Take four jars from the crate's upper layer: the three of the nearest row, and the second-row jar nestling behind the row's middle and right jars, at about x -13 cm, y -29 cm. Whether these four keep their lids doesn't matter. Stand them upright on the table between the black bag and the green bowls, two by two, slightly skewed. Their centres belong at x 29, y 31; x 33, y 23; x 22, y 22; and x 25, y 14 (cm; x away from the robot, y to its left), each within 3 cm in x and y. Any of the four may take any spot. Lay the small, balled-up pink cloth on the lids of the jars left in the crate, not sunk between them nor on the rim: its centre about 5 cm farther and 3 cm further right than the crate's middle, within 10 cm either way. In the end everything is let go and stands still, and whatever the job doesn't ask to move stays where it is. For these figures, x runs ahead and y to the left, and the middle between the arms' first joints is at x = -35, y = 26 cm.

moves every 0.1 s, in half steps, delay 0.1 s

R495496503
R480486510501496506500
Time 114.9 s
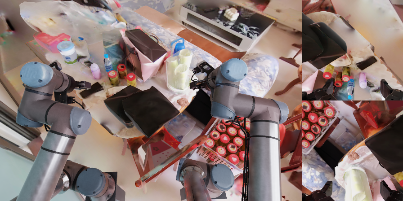C556 R566667380498588547400500497088 L417661375499586552400500497087

R457468519504492511500
R427444531506486521500
R392420540508480529500
R357396549510474539500
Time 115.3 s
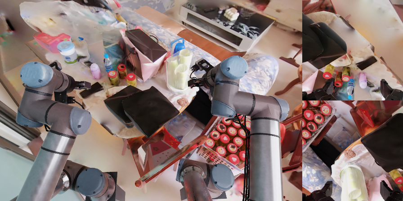C556 R558661384489587548401492492088 L417661375499586552400500497087

R323370552510466547500
R291346548509460553500
R332374536507468544500
R311358526504464548500
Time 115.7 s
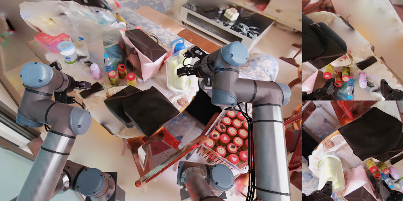C556 R539647389468581549405475479088 L417661375499586552400500497087

R291338514503458555500
R330368508501466545500
R301342493499460553500
R279318475495452558500
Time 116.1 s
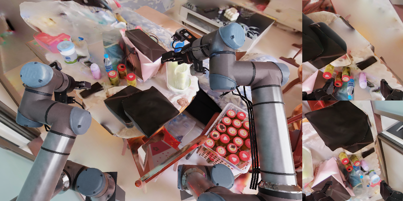C556 R516630391446572543416458465088 L417661375499586552400500497087

R320350475495460548500
R297322455493452555500
R282302432488446562500
R326338439490456549500
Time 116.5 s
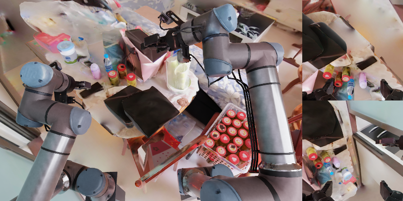C556 R492610388424558529436440452088 L417661375499586552400500497087

R311314414485446556500
R308298388479438559500
R348336404483450546500
R343318381478442551500
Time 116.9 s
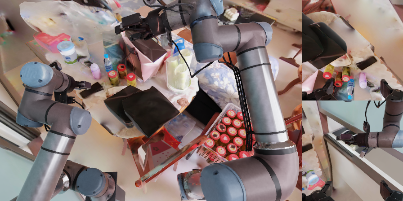C556 R468587377408539506464424445088 L417661375499586552400500497087

R349306359474436554500
R382344383478446543500
R386332360473438546500
R399326343471432547500
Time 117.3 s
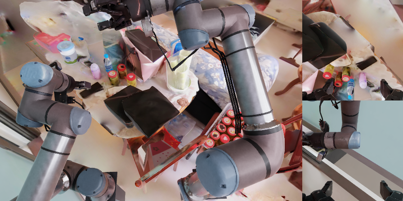C556 R452566362404519481494415448088 L417661375499586552400500497087

R407314323465424550500
R433354359471438539500
R450356353469436539500
R466364352469432537500
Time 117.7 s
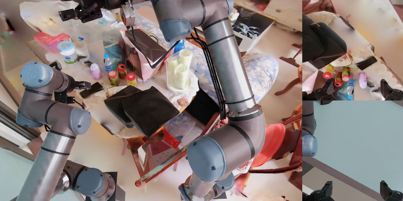C556 R441546343412497453523411462088 L417661375499586552400500497087

R479364345467428537500
R493370346466426535500
R506382356468426533500
R515398372469432529500
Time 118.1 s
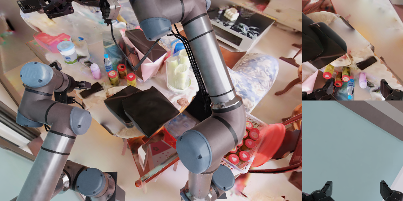C556 R439528323434475429547413487088 L417661375499586552400500497087

R523416391472438524500
R525434411477448519500
R523450432483458516500
R517466454488470511500
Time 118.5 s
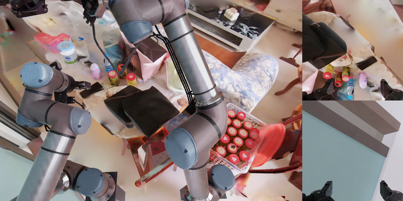C556 R441520312453463420555417506088 L417661375499586552400500497087

R512480471491480508500
R507490484495488503500
R502496491496494503500
R501498496
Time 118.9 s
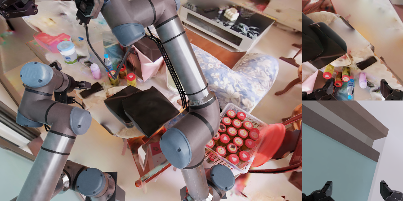C556 R443517309460459418557419513088 L417661375499586552400500497087

hold
hold
hold
R516488489503498504500
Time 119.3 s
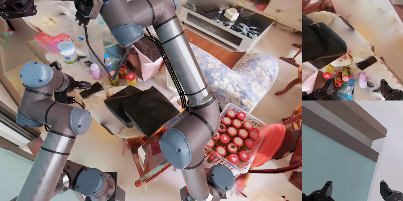C556 R442517309461458418557419514088 L417661375499586552400500497087

R560462463509496514500
R629426421517490531500
R710396368529484551500
R690410380526486546500
R755406330539478560500
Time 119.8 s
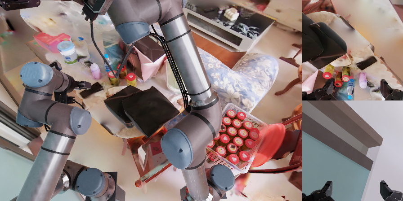C556 R459508299470459413568427511088 L417661375499586552400500497087

R697436366530482545500
R770448311545474560500
R712468349536480546500
R788494289553470561500
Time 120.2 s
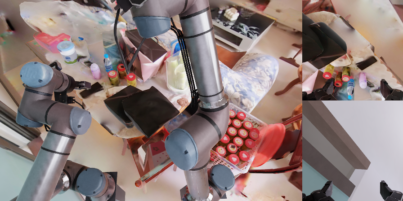C556 R487499280487468406582443508088 L417661375499586552400500497087

R725506332542476547500
R668510374533482534500
R728548325550472543500
R677544364539478533500
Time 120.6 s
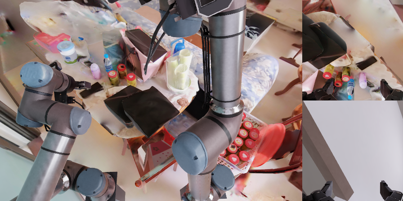C556 R517500258503486401591460508088 L417661375499586552400500497087

R759600299564466546500
R706588340554472536500
R653574381542480526500
R698628348562472532500
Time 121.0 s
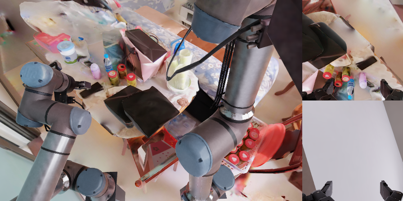C556 R540508239514507401595472512088 L417661375499586552400500497087

R650606384548478525500
R709678343576468532500
R661648380560474525500
R693708363583468526500
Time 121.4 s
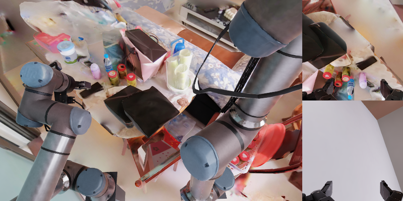C556 R562524223523533408597480517088 L417661375499586552400500497087

R643666402565478519500
R661712398584474520500
R616664428564482514500
R627696431580480512500
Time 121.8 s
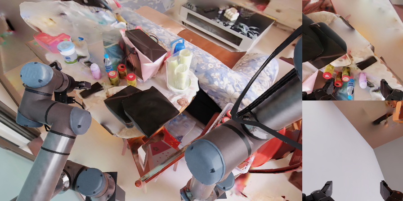C556 R581546210528561425596483522088 L417661375499586552400500497087

R623712442587482509500
R620716455591484506500
R602696469584486503500
R574650483568492503500
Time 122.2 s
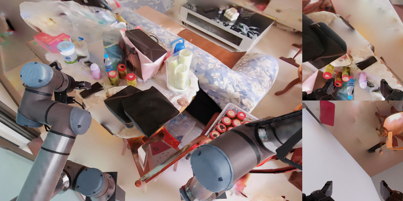C556 R596571203530583453595479523088 L417661375499586552400500497087

R547598490545496501500
R525558495527498501500
R512530498514500499500
R504516499506500501500
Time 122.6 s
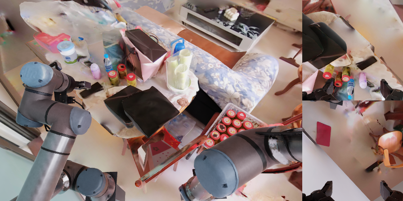C556 R602582202530590470595475520088 L417661375499586552400500497087

R500508500
R500504500
hold
hold
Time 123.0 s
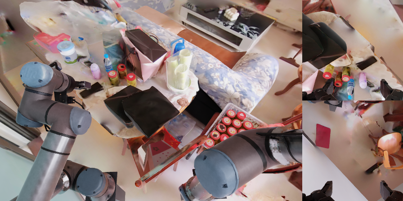C556 R602583202530591471595475520088 L417661375499586552400500497087

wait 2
R512512508500498500500
R527522515500494502500
R560546533499484504500
R588564550497474507500
R619590572496460509500
R639610590496448511500
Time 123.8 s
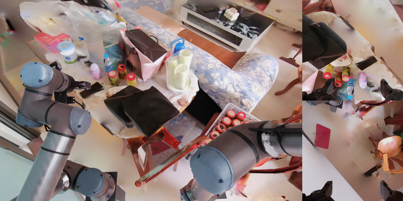C556 R610589206530591473593477528088 L417661375499586552400500497087

R649624611495436513500
R652632624495428515500
R646636638493418518500
R640640647492412520500
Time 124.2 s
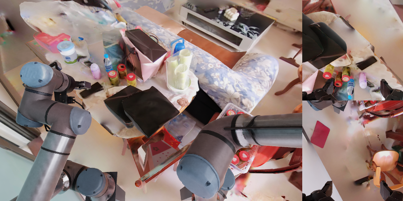C556 R629603219531593480584483552088 L417661375499586552400500497087

R628642658492408520500
R617642666490404522500
R603644675490400522500
R590646682490398522500
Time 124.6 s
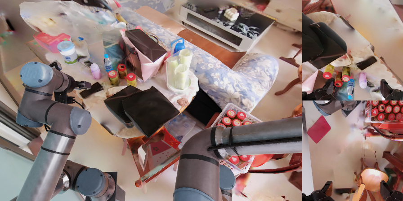C556 R644620238529595488558492581088 L417661375499586552400500497087

R574648685490396522500
R560650688491394524500
R546656689493394524500
R536660687493396524500
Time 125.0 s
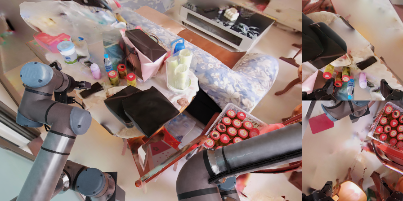C556 R654641263522598497513500599088 L417661375499586552400500497087

R521666684492398522500
R512672679492400522500
R500680671492404522500
R492688663492408520500
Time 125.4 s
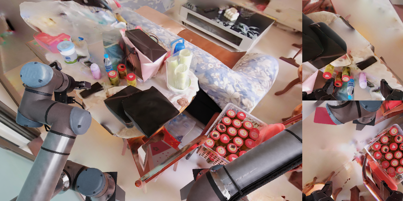C556 R657658283514599501476503597088 L417661375499586552400500497087

R485698650494414520500
R479706639493420518500
R474714626495428517500
R470720614495434515500
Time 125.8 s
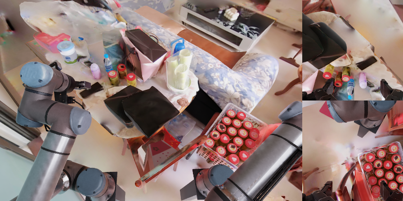C556 R656682301505600501444502582088 L417661375499586552400500497087

R467726600496452511500
R465730591498466509500
R463734579499480504500
R461736571498490502500
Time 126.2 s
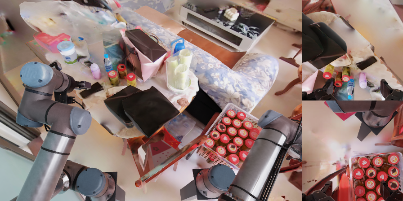C556 R652709313501600500428500570088 L417661375499586552400500497087

R459738561
R460740553
R462740542
R462740534
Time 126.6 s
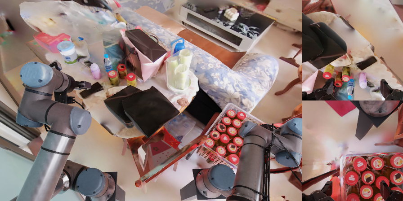C556 R648738321500600500427501568088 L417661375499586552400500497087

R468724525
R471708516
R477676509
R482650504
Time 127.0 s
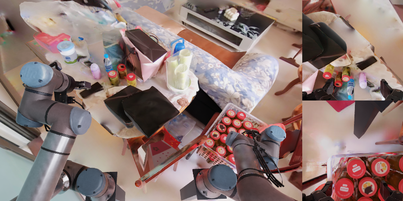C556 R645765325500600499427501568088 L417661375499586552400500497087

R488616500
R491590498
R493558497
R495536497
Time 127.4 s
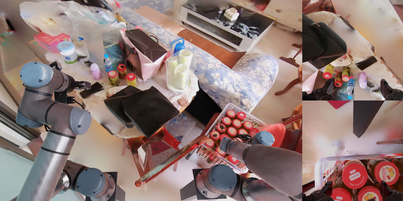C556 R644778325500600499427501568088 L417661375499586552400500497087

R497520496
R498510498
R498504498
hold
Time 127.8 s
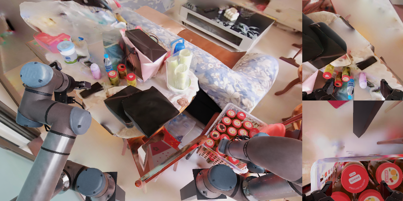C556 R643781325500600499427501568088 L417661375499586552400500497087

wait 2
R500508498
R500514500
R502520500
R502524500
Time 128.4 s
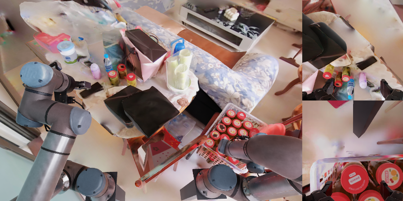C556 R643782325500600499427501568088 L417661375499586552400500497087

R502526500
R502528498
R502528498
R502528498
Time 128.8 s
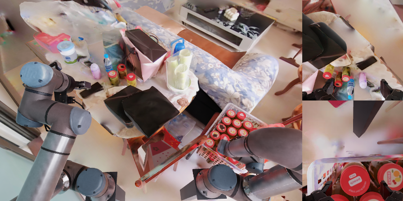C556 R644785325500600499427501568088 L417661375499586552400500497087

R500528498
R500530498
R500530498
R500530500
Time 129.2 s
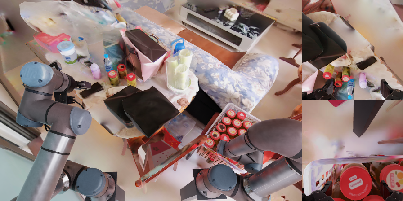C556 R644789325500600499427501568088 L417661375499586552400500497087

R500528500
R500528500
R500524498
R500520498
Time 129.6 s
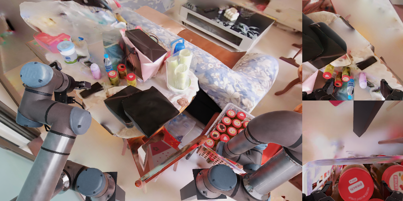C556 R644792325500600499427501568088 L417661375499586552400500497087

R500514498500500502460
R500510498500500502460
R500506500500500500460
hold
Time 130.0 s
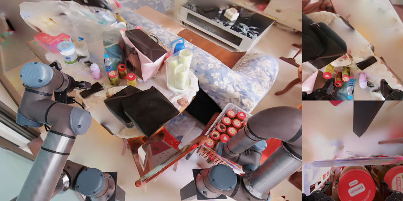C556 R644793325500600499427500568073 L417661375499586552400500497087

R500502502502500500460
R500502500500500500460
R500500500500500500460
R500500500500500500460
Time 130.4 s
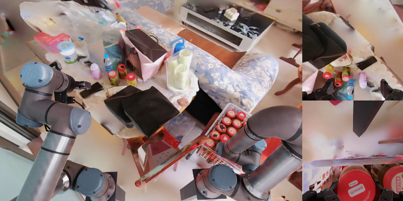C556 R644793325500600500427500568068 L417661375499586552400500497087

hold
R500482500
R500462500
R500426500
R500394502
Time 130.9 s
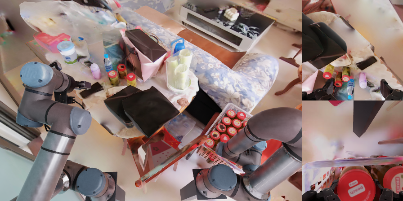C556 R644789325500600499427500568067 L417661375499586552400500497087

R500370502
R500354502
R496352509502504500490
R493352514502506500490
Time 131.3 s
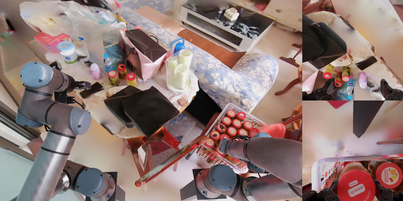C556 R644776325500600499427500569067 L417661375499586552400500497087

R474354544502520500490
R457354570500532500490
R431362604500548500490
R412368628500560500490
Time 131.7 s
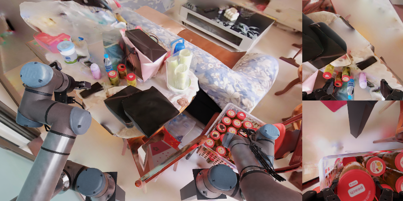C556 R640758331500600500434500575067 L417661375499586552400500497087

R390380645500568500490
R376390652502574500490
R360400653502576500490
R349408651502576500490
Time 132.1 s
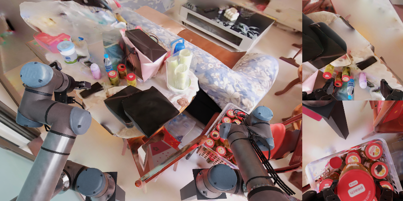C556 R627744349500600499458501591067 L417661375499586552400500497087

R340414645500576500490
R332418640500576500490
R325420633500576500490
R320422630500576500490
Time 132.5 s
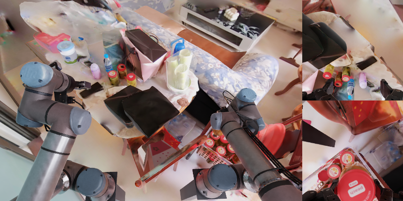C556 R608734366500600499489501599067 L417661375499586552400500497087

R317426627500576500490
R317428625500576500490
R317430627502576500490
R318432629502578500490
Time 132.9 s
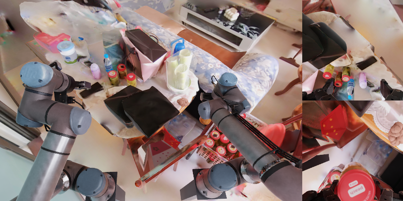C556 R587725382500600499521501598067 L417661375499586552400500497087

R321434636502580500490
R325436642500582500490
R330442651500584500490
R338446657500586500490
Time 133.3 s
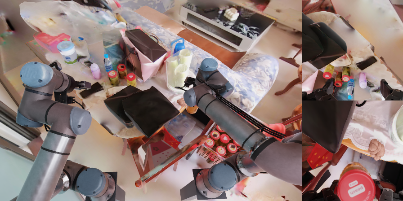C556 R565717398500600499552500585067 L417661375499586552400500497087

R344454666500588500490
R349460673500588500490
R350474675502586500490
R350486675502584500490
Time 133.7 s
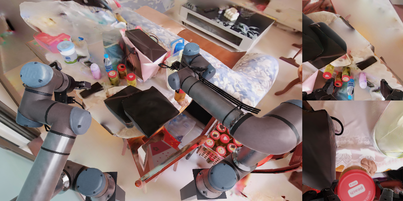C556 R547712418500600499579500561067 L417661375499586552400500497087

R342510665502574500490
R335530652500564500490
R325560621500544500490
R317584596500528500490
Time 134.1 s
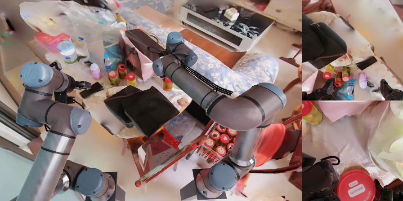C556 R528713438500600499594500534067 L417661375499586552400500497087

R317606564500510500490
R318620539500498502490
R336622519500488502490
R354620505500484502490
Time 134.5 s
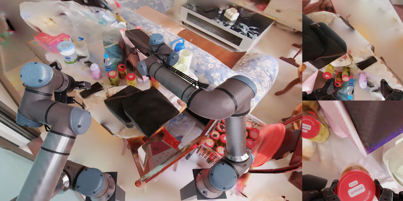C556 R506726445500600499595500531067 L417661375499586552400500497087

R394610499500484502490
R428600496500488500490
R459582498500492500490
R479568498
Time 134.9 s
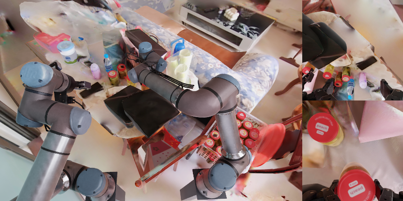C556 R494739445500600499593500536067 L417661375499586552400500497087

R490548500
R496530501
R498516500
R500508500
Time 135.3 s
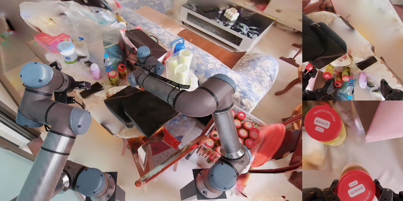C556 R492745445500600499593500537067 L417661375499586552400500497087

R500504500
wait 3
R500506500
R500512500
R500514500502500500520
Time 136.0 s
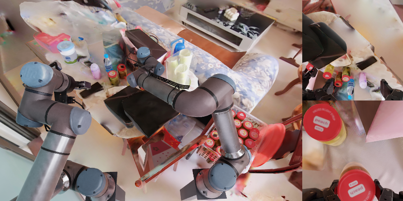C556 R492746445500600499593500537067 L417661375499586552400500497087

R500514500502500500520
R500508500500500500520
R500502500500500500520
R500480500500500500516
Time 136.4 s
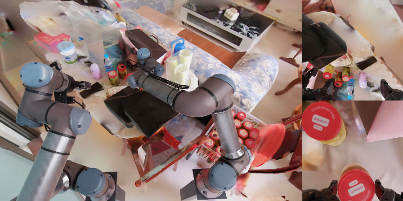C556 R492747445500600500593500537086 L417661375499586552400500497087

R502460500
R519416492502502502500
R538376486507504503500
R580358470516504507500
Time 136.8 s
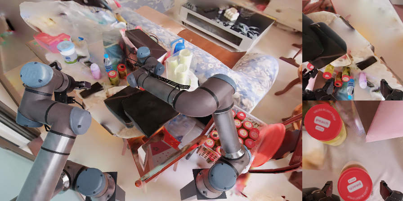C556 R493741444500600500593500537087 L417661375499586552400500497087

R620352455520504508500
R657376438524498509500
R683398426527494511500
R701438416527486511500
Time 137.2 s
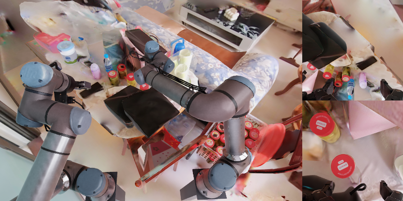C556 R508724439496600509593500537087 L417661375499586552400500497087

R710470411525480511500
R714508410525474511500
R715536412523470512500
R710568419523466512500
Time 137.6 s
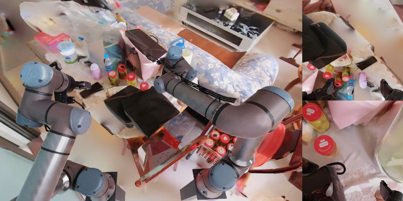C556 R533721429490598519589500545087 L417661375499586552400500497087

R705590424521464512500
R687616438521462512500
R671632447519464513500
R632638465516470511500
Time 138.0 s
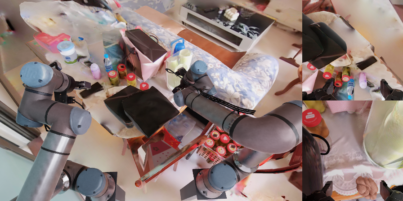C556 R557733420482595525581500558087 L417661375499586552400500497087

R598638480512476510500
R558618494507484507500
R529596502505490505500
R513564505503494504500
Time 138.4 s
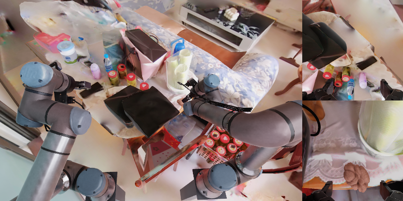C556 R568749419476593528575500566087 L417661375499586552400500497087

R505540503
R502522502
R502512500
R502506500
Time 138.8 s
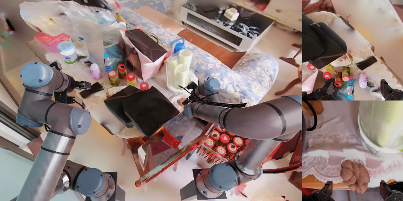C556 R568753419475593528575500567087 L417661375499586552400500497087

hold
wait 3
R495518505500494500500
R490534510500488500500
R483554518500484500500
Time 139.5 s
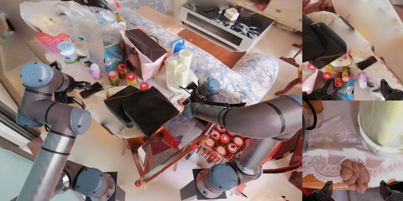C556 R568755419474593527574500568087 L417661375499586552400500497087

R478566523500482500500
R480566522500486500500
R480562520500492500500
R483550518
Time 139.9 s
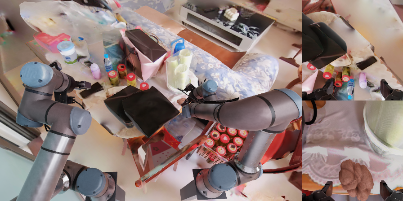C556 R566763421473593525569501572087 L417661375499586552400500497087

R486540513
R490526510502498500460
R493516507502498500460
R495508505502500500460
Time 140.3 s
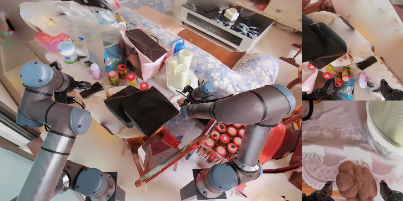C556 R565767423472593525569500573087 L417661375499586552400500497087

R496502503
R498500502500500500460
R498500500500500500460
R500500500500500500460
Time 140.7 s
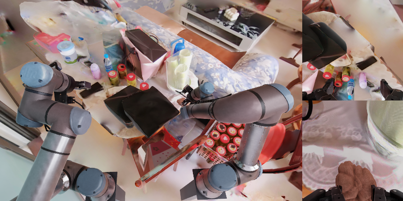C556 R565767423472593526568500573048 L417661375499586552400500497087

R500500500500500500460
R500500500500500500460
R500500500500500500460
R500500500500500500460
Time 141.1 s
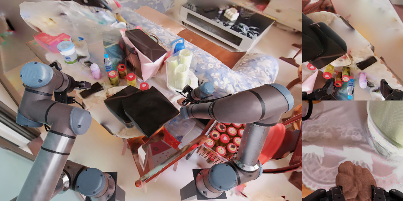C556 R565767423472593526568500573046 L417661375499586552400500497087

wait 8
R505482495
R510464490
R534430477500496500490
R554400467500494500490
R600398451500484500490
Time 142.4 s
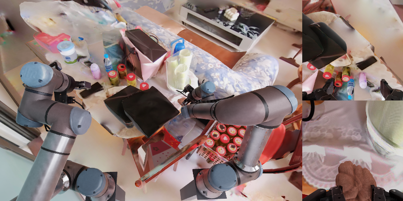C556 R567763421472593525568500573046 L417661375499586552400500497087

R639402441500476500490
R674424434500468500490
R696444430500462502490
R709464431502460502490
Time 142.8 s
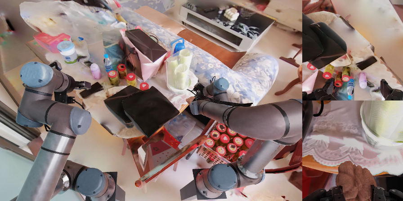C556 R584752414470593522560501580046 L417661375499586552400500497087

R715480434502460502490
R718498438502460502490
R720510439502462502490
R719528441500462502490
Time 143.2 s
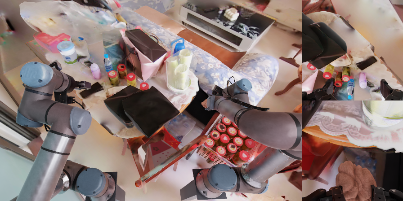C556 R611750407466593517545500589046 L417661375499586552400500497087

R719542443500462502490
R716558446500462500490
R712570447500462500490
R704588451502460500490
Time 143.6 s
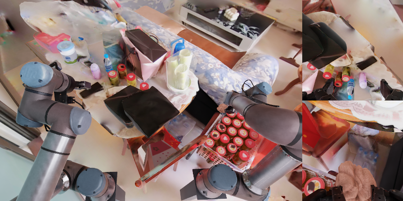C556 R640757399464593510529501596046 L417661375499586552400500497087

R698604452502458500490
R675618456500460500490
R653626461500464500490
R614624471500472500490
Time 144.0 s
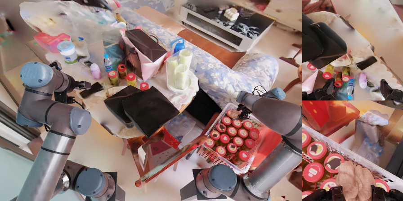C556 R660769395463593505514500599046 L417661375499586552400500497087

R582618479500480500490
R550598486500488500490
R529580494500492500490
R516554497
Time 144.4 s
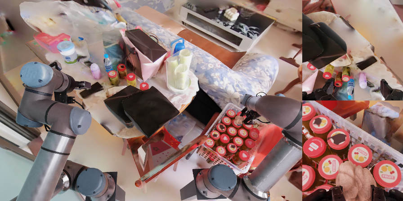C556 R669782392462593502506501600046 L417661375499586552400500497087

R508532500
R504516501
R502508502
R502504502
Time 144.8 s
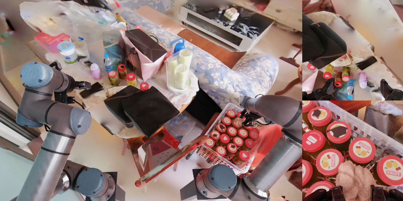C556 R669786392462592501505501600046 L417661375499586552400500497087

hold
hold
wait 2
R500502502502500500540
R498506500502500500540
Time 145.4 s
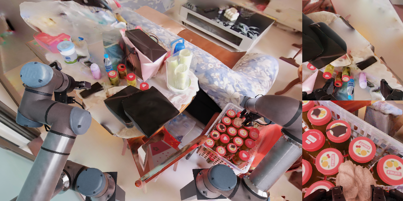C556 R670787392462593501505501600046 L417661375499586552400500497087

R498504500500500500540
R498502498500500500540
R497498496500500502536
R498496498500500502520
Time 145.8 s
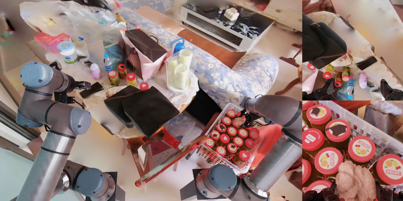C556 R670787392462593502505500600082 L417661375499586552400500497087

R495476497500500502506
R495456497
R484414491
R472378483500498500500
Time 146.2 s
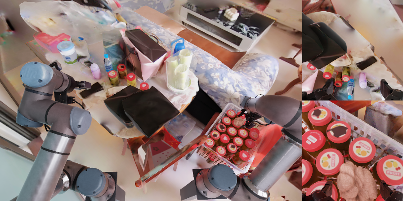C556 R669782391462592502505500600087 L417661375499586552400500497087

R432362459500494500500
R396356437500488502500
R360382412500484502500
R331408393498482502500
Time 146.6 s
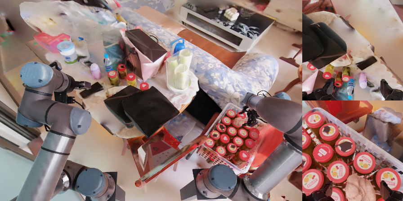C556 R661768387462592501502500600087 L417661375499586552400500497087

R315446382499480504500
R305476374499478504500
R303510373499476504494
R305536372501476504494
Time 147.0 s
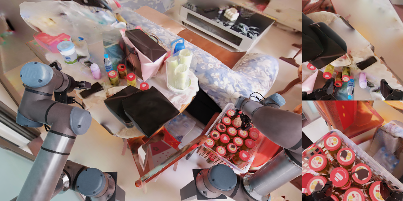C556 R639762373460592497493500600087 L417661375499586552400500497087

R321566381501476504494
R335588389501478504490
R372602410499482504500
R400608430499486504500
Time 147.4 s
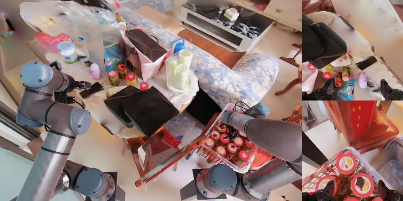C556 R618770359460591493484500599082 L417661375499586552400500497087

R435596452499490504500
R461582469498494502500
R478556482
R488536490
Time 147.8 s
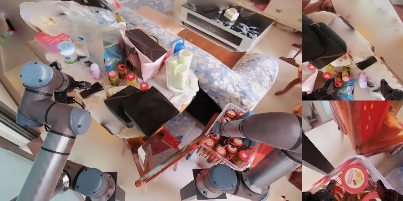C556 R610781354459591491480500598078 L417661375499586552400500497087

R493520493
R495510497
R497504496
R498502498
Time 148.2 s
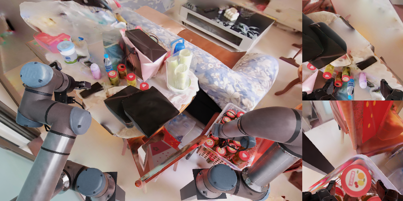C556 R610784353459591491479500598078 L417661375499586552400500497087

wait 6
R500506498500504500500
R500514500500508500500
R500520500500512500500
R502524502500514500500
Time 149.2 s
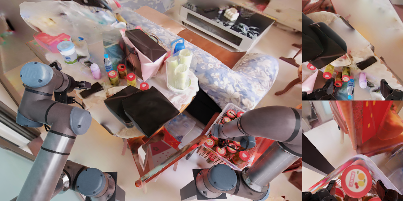C556 R610785353459591492481500598078 L417661375499586552400500497087

R498526500500512500500
R496526499500508500500
R492528500
R489528498
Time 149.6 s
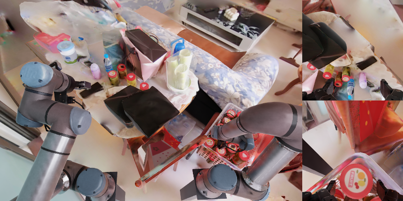C556 R609788353458591494486500599078 L417661375499586552400500497087

R489524498
R491520498
R494514499500500500460
R496508501500500500460
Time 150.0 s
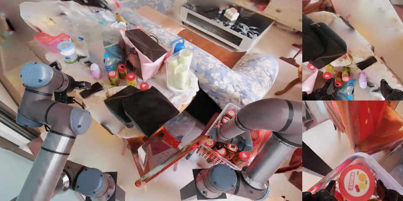C556 R608791353458591494486500599078 L417661375499586552400500497087

R498504500500500500460
hold
R500502500500500500460
R500502500500500500460
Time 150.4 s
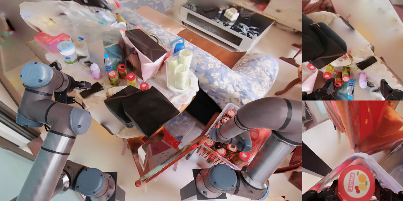C556 R608791353458591494486500599066 L417661375499586552400500497087

R502482500500500500460
R502460500
R504426499
R505398503
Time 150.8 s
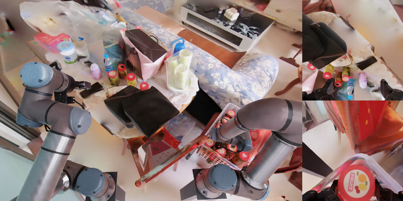C556 R607789353458590493486501599066 L417661375499586552400500497087

R507376505
R509362502
R505350505502504500490
R502342508502506500490
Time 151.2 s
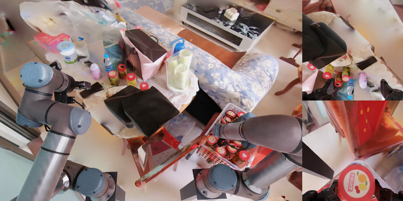C556 R608774353458590493486501599066 L417661375499586552400500497087

R479332529502522500490
R457322550502536500490
R423334581502552500490
R395346607500562500490
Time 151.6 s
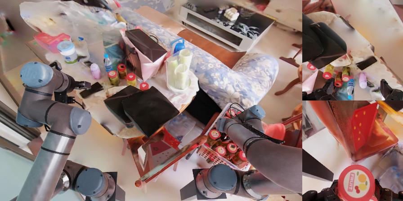C556 R605754357458591498497500600066 L417661375499586552400500497087

R373368630500566500490
R360382645500566500490
R352396654502564502490
R347406662502562502490
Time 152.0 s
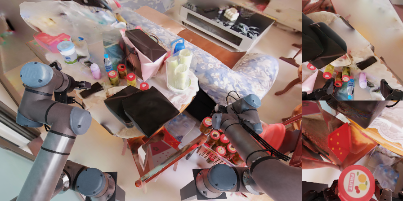C556 R588737375460591510527501596066 L417661375499586552400500497087

R342416665502564502490
R340424665502564502490
R336432666502568502490
R334438666502572502490
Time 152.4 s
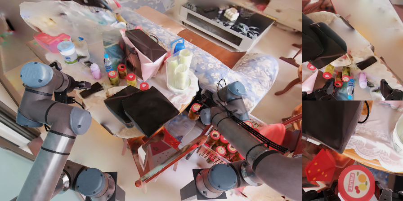C556 R572730393463591520549501587066 L417661375499586552400500497087

R331446665502578502490
R329450665502582502490
R327460666502584500490
R325468666502586500490
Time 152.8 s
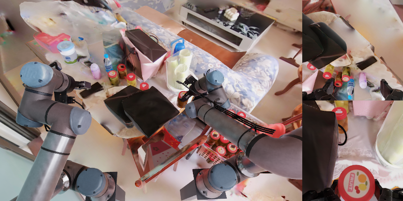C556 R549723415473591531577501564066 L417661375499586552400500497087

R328482667502580500490
R328496669502574502490
R342526667502548502490
R356554666502524502490
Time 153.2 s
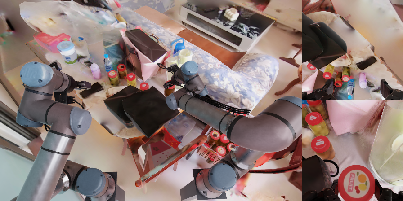C556 R529723435484591538592500538066 L417661375499586552400500497087

R389588639502500500490
R419612614502482500490
R451614579502480500490
R472610553502482500490
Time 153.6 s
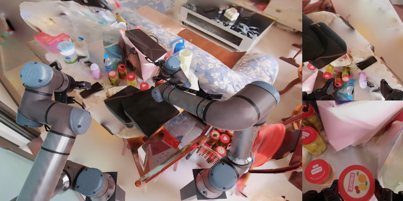C556 R518733448483591538592500540066 L417661375499586552400500497087

R486590531502488502490
R493570518502492502490
R498546511
R501528504
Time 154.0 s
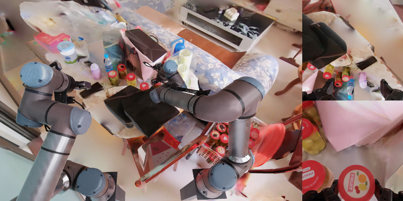C556 R516744452481591537589500545066 L417661375499586552400500497087

R501514504
R502506502
hold
hold
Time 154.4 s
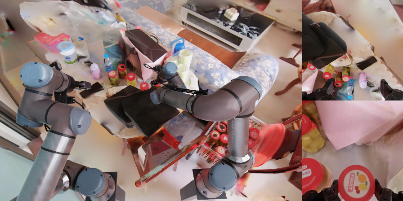C556 R516746452481591537589500545066 L417661375499586552400500497087

hold
R501498504
R501498504
R500500502500500500519
R498504500500500500519
R498500498500500500519
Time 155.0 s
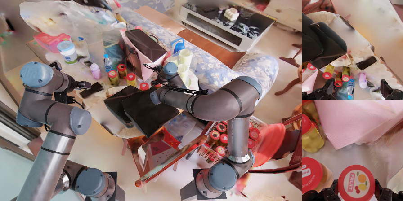C556 R516746452481591537589500545066 L417661375499586552400500497087

R498498498500500500519
R498478498500500500515
R500460498
R504416487491518496500
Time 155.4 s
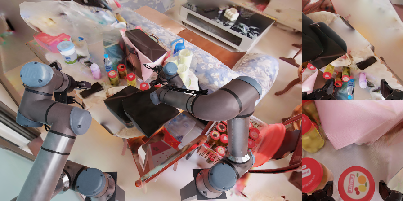C556 R516746452481591537589500546085 L417661375499586552400500497087

R508380478484536493500
R530368447469564490500
R551366420457586488500
R587396384453592491500
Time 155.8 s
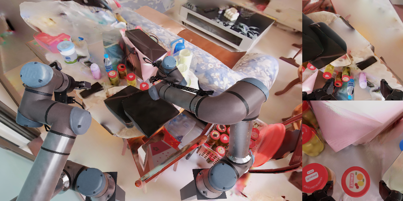C556 R519731446491595530597501524085 L417661375499586552400500497087

R614424359452592493500
R640462343458574496500
R655492336465558499500
R664520334473542499500
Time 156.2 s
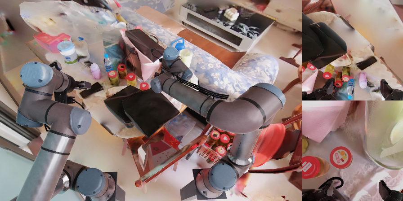C556 R532725431500599515600501494085 L417661375499586552400500497087

R667536338478530500500
R669550339482522502500
R670558341482518502500
R668564344482516504500
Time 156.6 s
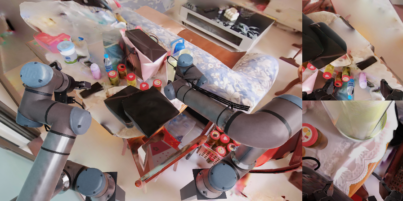C556 R552729412501600505598500481085 L417661375499586552400500497087

R666570344480516504500
R664574344479520506500
R664578344475524507500
R660582345473530509500
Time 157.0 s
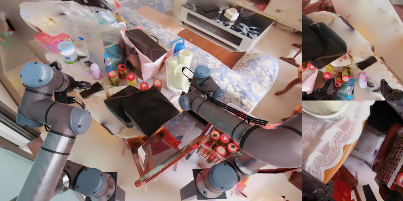C556 R573738393499600497597500474085 L417661375499586552400500497087

R659586346469536510500
R657592346468540513500
R653596347466544515500
R649604347469546517500
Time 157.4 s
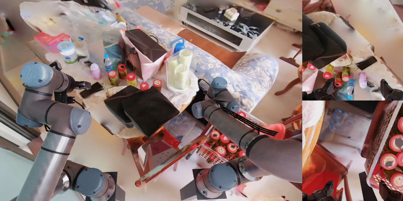C556 R592749375493599485591500460085 L417661375499586552400500497087

R645610348473546516500
R637622352478544515500
R634630355484542511500
R622638365489536508500
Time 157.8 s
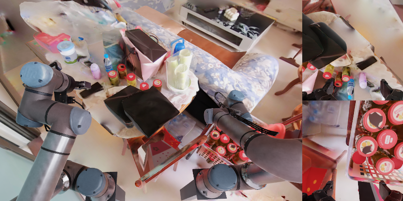C556 R610763358483596477582500443085 L417661375499586552400500497087

R612642375493530504500
R588634399496522501500
R571626418500516500500
R548604443500510498500
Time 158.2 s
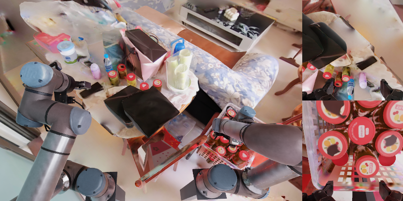C556 R623779344479595477575500433085 L417661375499586552400500497087

R529586463502506500500
R516558478
R508536488
R505520493
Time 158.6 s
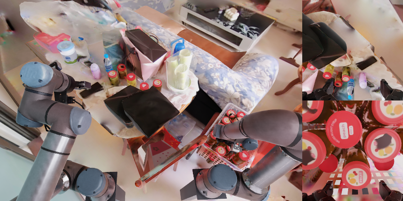C556 R626789340478595478573501432085 L417661375499586552400500497087

R501510496
R502504498
hold
hold
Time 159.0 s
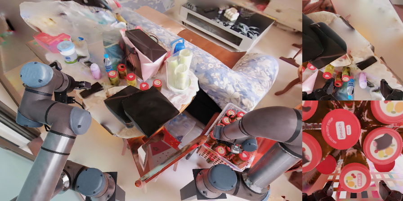C556 R626790339478595478573501431085 L417661375499586552400500497087

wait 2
R500504502
R498512502
R499518504
R499522506
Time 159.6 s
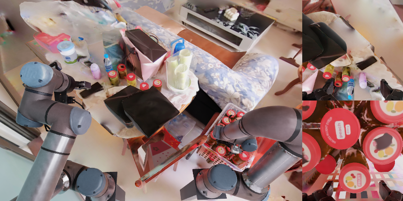C556 R626791339478595478573501431085 L417661375499586552400500497087

R499524504
R499524504
R498526502
R498526502
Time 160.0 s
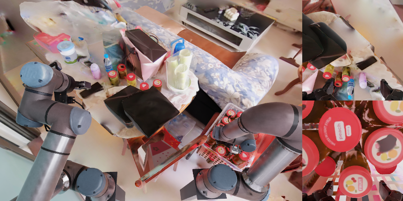C556 R626794340478595478573501432085 L417661375499586552400500497087

R500522502
R500518500
R500514500500500498460
R500508500500500498460
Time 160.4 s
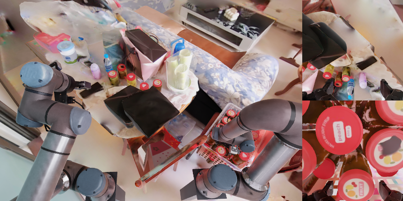C556 R626797340478595478573501432085 L417661375499586552400500497087

R500506500500500498460
hold
R498502500500500500460
R498496498500500500460
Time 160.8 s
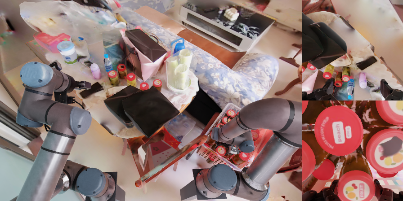C556 R626797340479595478573500431067 L417661375499586552400500497087

R498496500500500500460
R498496500500500500460
hold
hold
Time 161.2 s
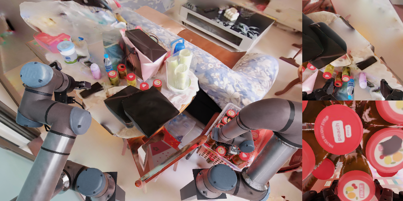C556 R626797340479595478573500432067 L417661375499586552400500497087

hold
hold
R500480500
R500460500
R500420498
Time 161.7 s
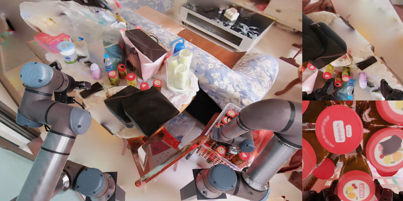C556 R626795340479595478573500432067 L417661375499586552400500497087

R500386500
R500358500
R500338500
R494338511500496500490
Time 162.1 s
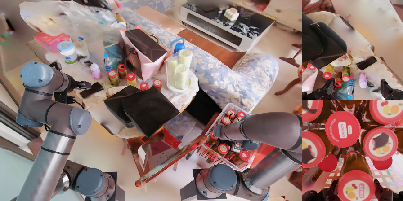C556 R626781340479595478573500432067 L417661375499586552400500497087

R491340524500492500490
R473342557500484500490
R458342584500476500490
R437346611500470500490
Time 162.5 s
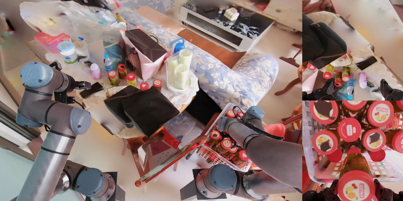C556 R624762344480595477576500435067 L417661375499586552400500497087

R420350628500468500490
R399362637500466500490
R381372640500468500490
R363388640500470500490
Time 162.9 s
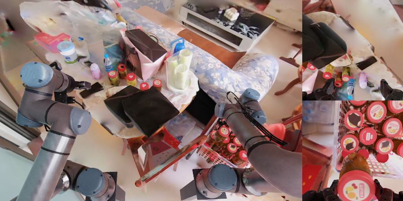C556 R614745360484595474584500446067 L417661375499586552400500497087

R348400637500472500490
R338414635500472500490
R331422632500472500490
R329430635500470502490
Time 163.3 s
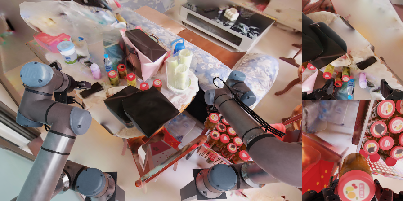C556 R596733376487595472590500456067 L417661375499586552400500497087

R330434638500468502490
R336436645500464500490
R341436653500460500490
R344442658500458500490
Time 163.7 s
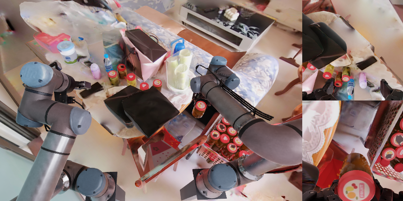C556 R576724393491595471595500469067 L417661375499586552400500497087

R347446664500458500490
R343466662500466500490
R338484659500474500490
R330522638500494500490
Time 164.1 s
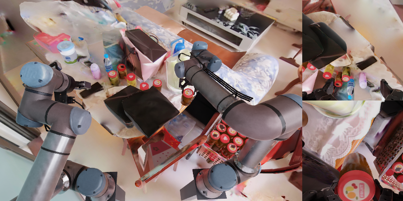C556 R558718413495595470599500485067 L417661375499586552400500497087

R325552621500510500490
R327584592500528500490
R331604571500540500490
R353610548500542500490
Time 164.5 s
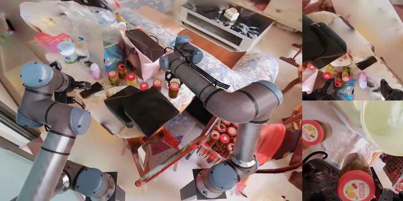C556 R537725427494595470598500480067 L417661375499586552400500497087

R372610532500542500490
R404602521500532500490
R431594512500524500490
R456582507498516500490
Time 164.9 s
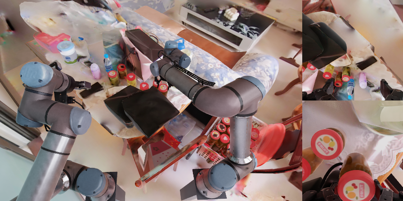C556 R523737430489595472593500464067 L417661375499586552400500497087

R473568506498508500490
R484548503
R492532502
R496520501
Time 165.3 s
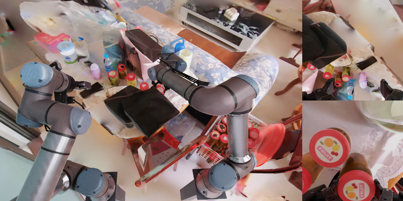C556 R520744431488595472592500461067 L417661375499586552400500497087

R498512500
R498508500
R498506500
R498504500
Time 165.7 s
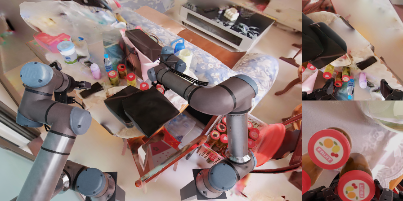C556 R520745431488595472592500461067 L417661375499586552400500497087

hold
hold
hold
hold
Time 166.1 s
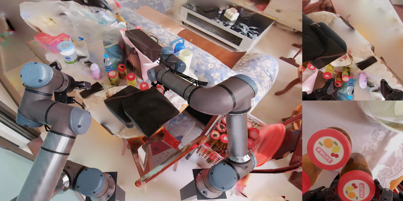C556 R519746431488595471592500461067 L417661375499586552400500497087

hold
R500502500
R500504500
R500506500502500500514
R500508500500500500511
R502506498500500500511
R502502498500500500511
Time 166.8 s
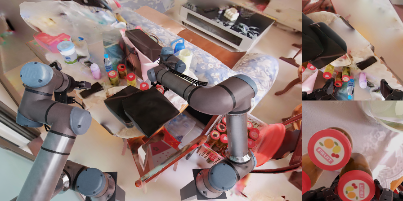C556 R519746431488595472592500461070 L417661375499586552400500497087

R502482498500500500508
R504462497
R528432498513508493500
R553404499528514488500
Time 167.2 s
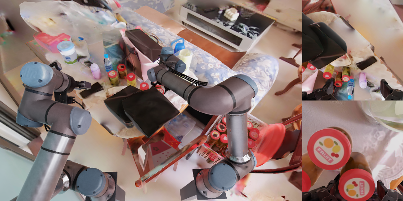C556 R519744431488595472592500461078 L417661375499586552400500497087

R604402489543522479500
R646406477554526473500
R678432454550524474500
R699460433542518477500
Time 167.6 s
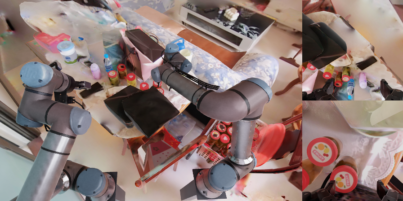C556 R532732429495599490588500453078 L417661375499586552400500497087

R705494412524508487500
R705522395509498494500
R698546380493488504500
R692562371482482510500
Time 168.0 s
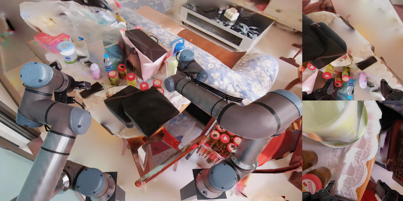C556 R556732419500600500587500450078 L417661375499586552400500497087

R682574363470476514500
R678582360465472517500
R671590355457468519500
R668594352453466520500
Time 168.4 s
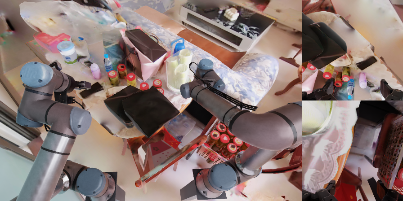C556 R579741403495599487592499460078 L417661375499586552400500497087

R664598351456466517500
R662602351460468514500
R662604351473474509500
R662604353487478505500
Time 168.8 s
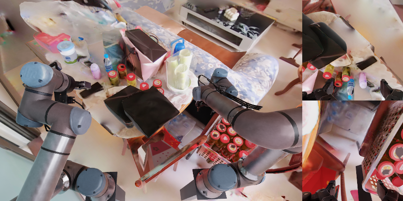C556 R598753386491595469596500473078 L417661375499586552400500497087

R664604355492480502500
R664606355496480501500
R662604355494480501500
R662606355492480502500
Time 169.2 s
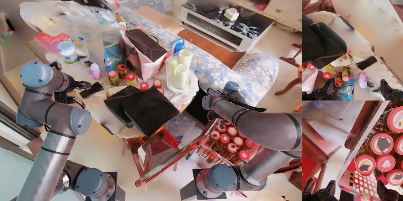C556 R618765369493594466598500481078 L417661375499586552400500497087

R655606360492480502500
R648604366490480500500
R627594382492482500500
R610586396492486500500
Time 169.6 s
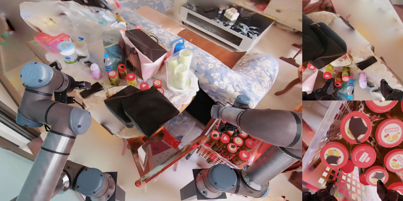C556 R637778353496592462599500490078 L417661375499586552400500497087

R580572423494490501500
R556564444496492501500
R534544465
R518530478
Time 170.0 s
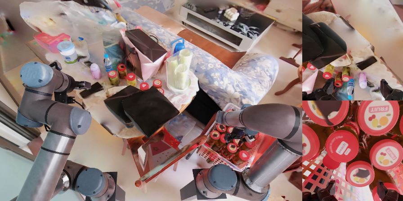C556 R646786345497592460600500494078 L417661375499586552400500497087

R510516488
R504508491
R503504493
R501502494
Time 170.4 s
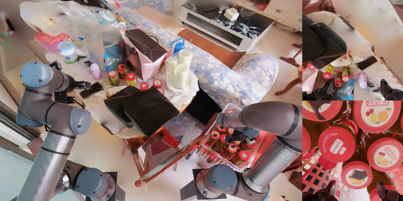C556 R647788344497592460600500495078 L417661375499586552400500497087

R501502496
R501502496
R501502496
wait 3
R500504500500504500500
R501508504500508500500
R501516506500512500500
R500520508500514500500
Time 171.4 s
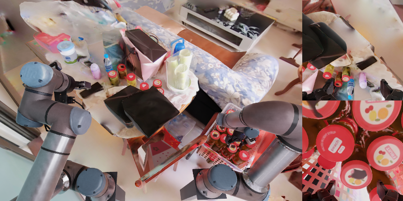C556 R647789343497591460600500493078 L417661375499586552400500497087

R502524508500512500500
R501526506500508500500
R501528506
R499528504
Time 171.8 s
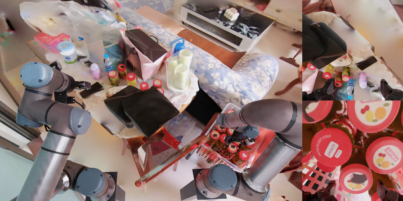C556 R647792344495591459599500489078 L417661375499586552400500497087

R499524504
R499520504
R499514504502502500460
R498508502502500500460
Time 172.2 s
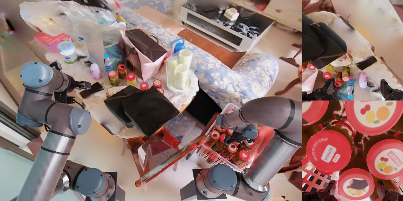C556 R648795344495591460599500488078 L417661375499586552400500497087

R498504502502500500460
hold
R500500500500500500460
R500500500500500500460
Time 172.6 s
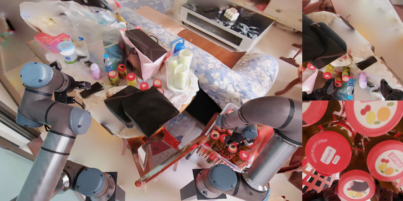C556 R647795344495592460599500488067 L417661375499586552400500497087

R500500502500500500460
hold
R500482500
R498462500
R496432499
R495406497
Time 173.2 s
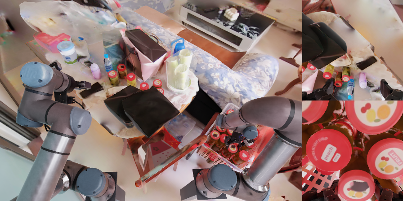C556 R647793343495591460599500488067 L417661375499586552400500497087

R493384495
R493370495
R489360498502498500490
R485356499502496500490
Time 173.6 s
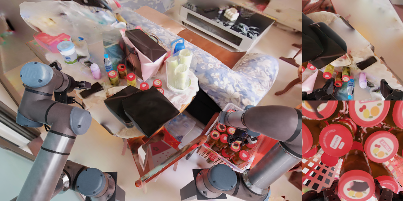C556 R647779343495591460599500488067 L417661375499586552400500497087

R460354516502478500490
R435352532502460500490
R401356555500434500490
R374362574500414500490
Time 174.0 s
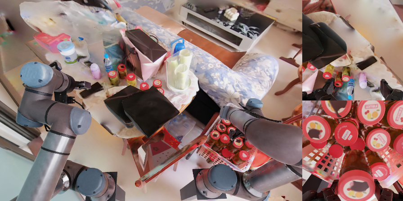C556 R641762345500591460600500499067 L417661375499586552400500497087

R353372589500398500490
R339380600500388500490
R330390608502382500490
R323396611502378500490
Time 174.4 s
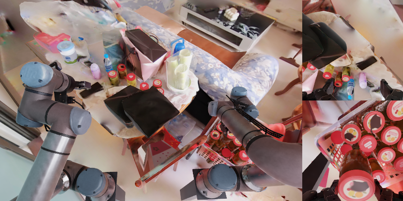C556 R624747356517591463591500541067 L417661375499586552400500497087

R323402613502376500490
R323406611500376500490
R324418617500374500490
R327428621500372500490
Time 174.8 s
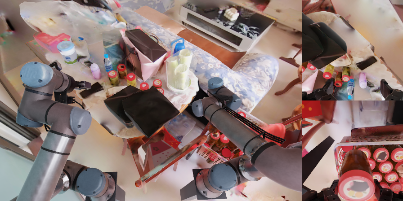C556 R603736370533591476559500581067 L417661375499586552400500497087

R327448635500376500490
R328466647500380500490
R332486660500392500490
R334502670500402500490
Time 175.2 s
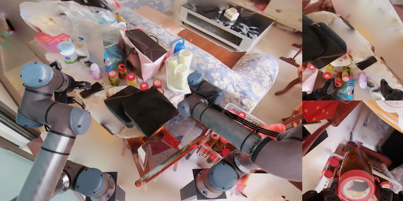C556 R583730386540591495511500599067 L417661375499586552400500497087

R340516675500412500490
R344528678500418500490
R349536680500424500490
R353542679502430502490
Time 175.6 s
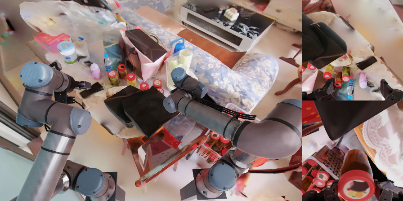C556 R564733407539591510475501597067 L417661375499586552400500497087

R366546666502438502490
R380546653502446502490
R402548622502456500490
R420546598500466500490
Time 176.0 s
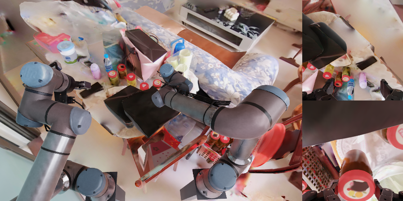C556 R549739427535592519451500587067 L417661375499586552400500497087

R442544565500478500490
R459542541500486500490
R474530524500494500490
R484520513
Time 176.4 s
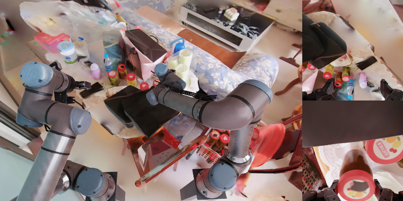C556 R543745434534592522443501582067 L417661375499586552400500497087

R489508508
R493502506
R495498503
R495498503
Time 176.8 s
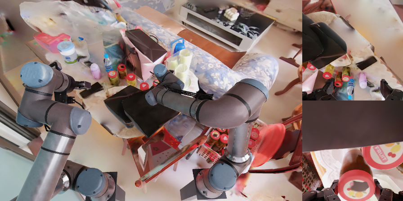C556 R542746435534592522443501582067 L417661375499586552400500497087

R496496503
R496496503
R496496503
R496496501
R498500500502500502521
R500504500502500502521
R502502500502500502521
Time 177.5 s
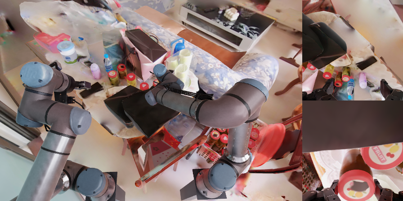C556 R541746435533592523443500582067 L417661375499586552400500497087

R502500500500500500521
R502478500500500500517
R502458500
R510418490
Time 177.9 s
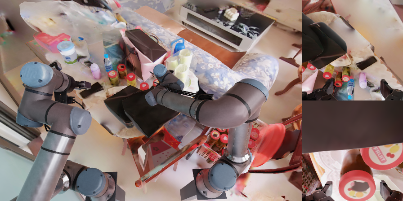C556 R542745435533591523443500582087 L417661375499586552400500497087

R518384478
R530372465
R538370456
R538392458
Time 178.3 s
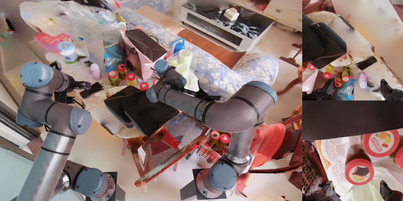C556 R544732432533591523443500582087 L417661375499586552400500497087

R535412462
R525442472
R517466482
R510482490
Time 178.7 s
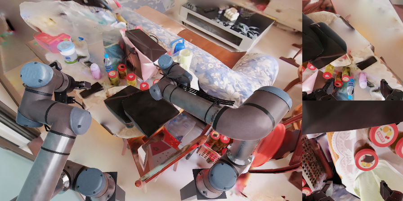C556 R547722428533591523443500582087 L417661375499586552400500497087

R507492493
R505496495
R504498497
R504498497
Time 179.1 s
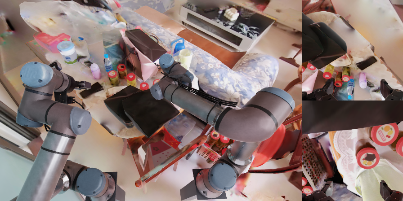C556 R548721428533591523443500582087 L417661375499586552400500497087

hold
hold
hold
hold
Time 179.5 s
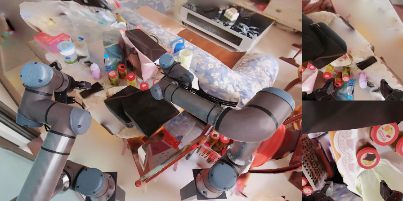C556 R548721428533591523443500582087 L417661375499586552400500497087

hold
hold
hold
hold
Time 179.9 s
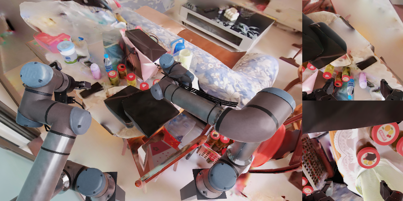C556 R548721428533591523443500582087 L417661375499586552400500497087

hold
hold
hold
hold
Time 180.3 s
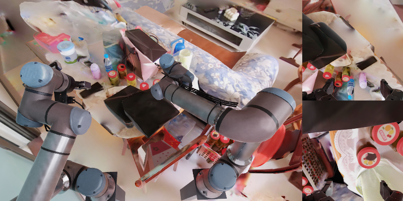C556 R548721428533591523443500582087 L417661375499586552400500497087

done
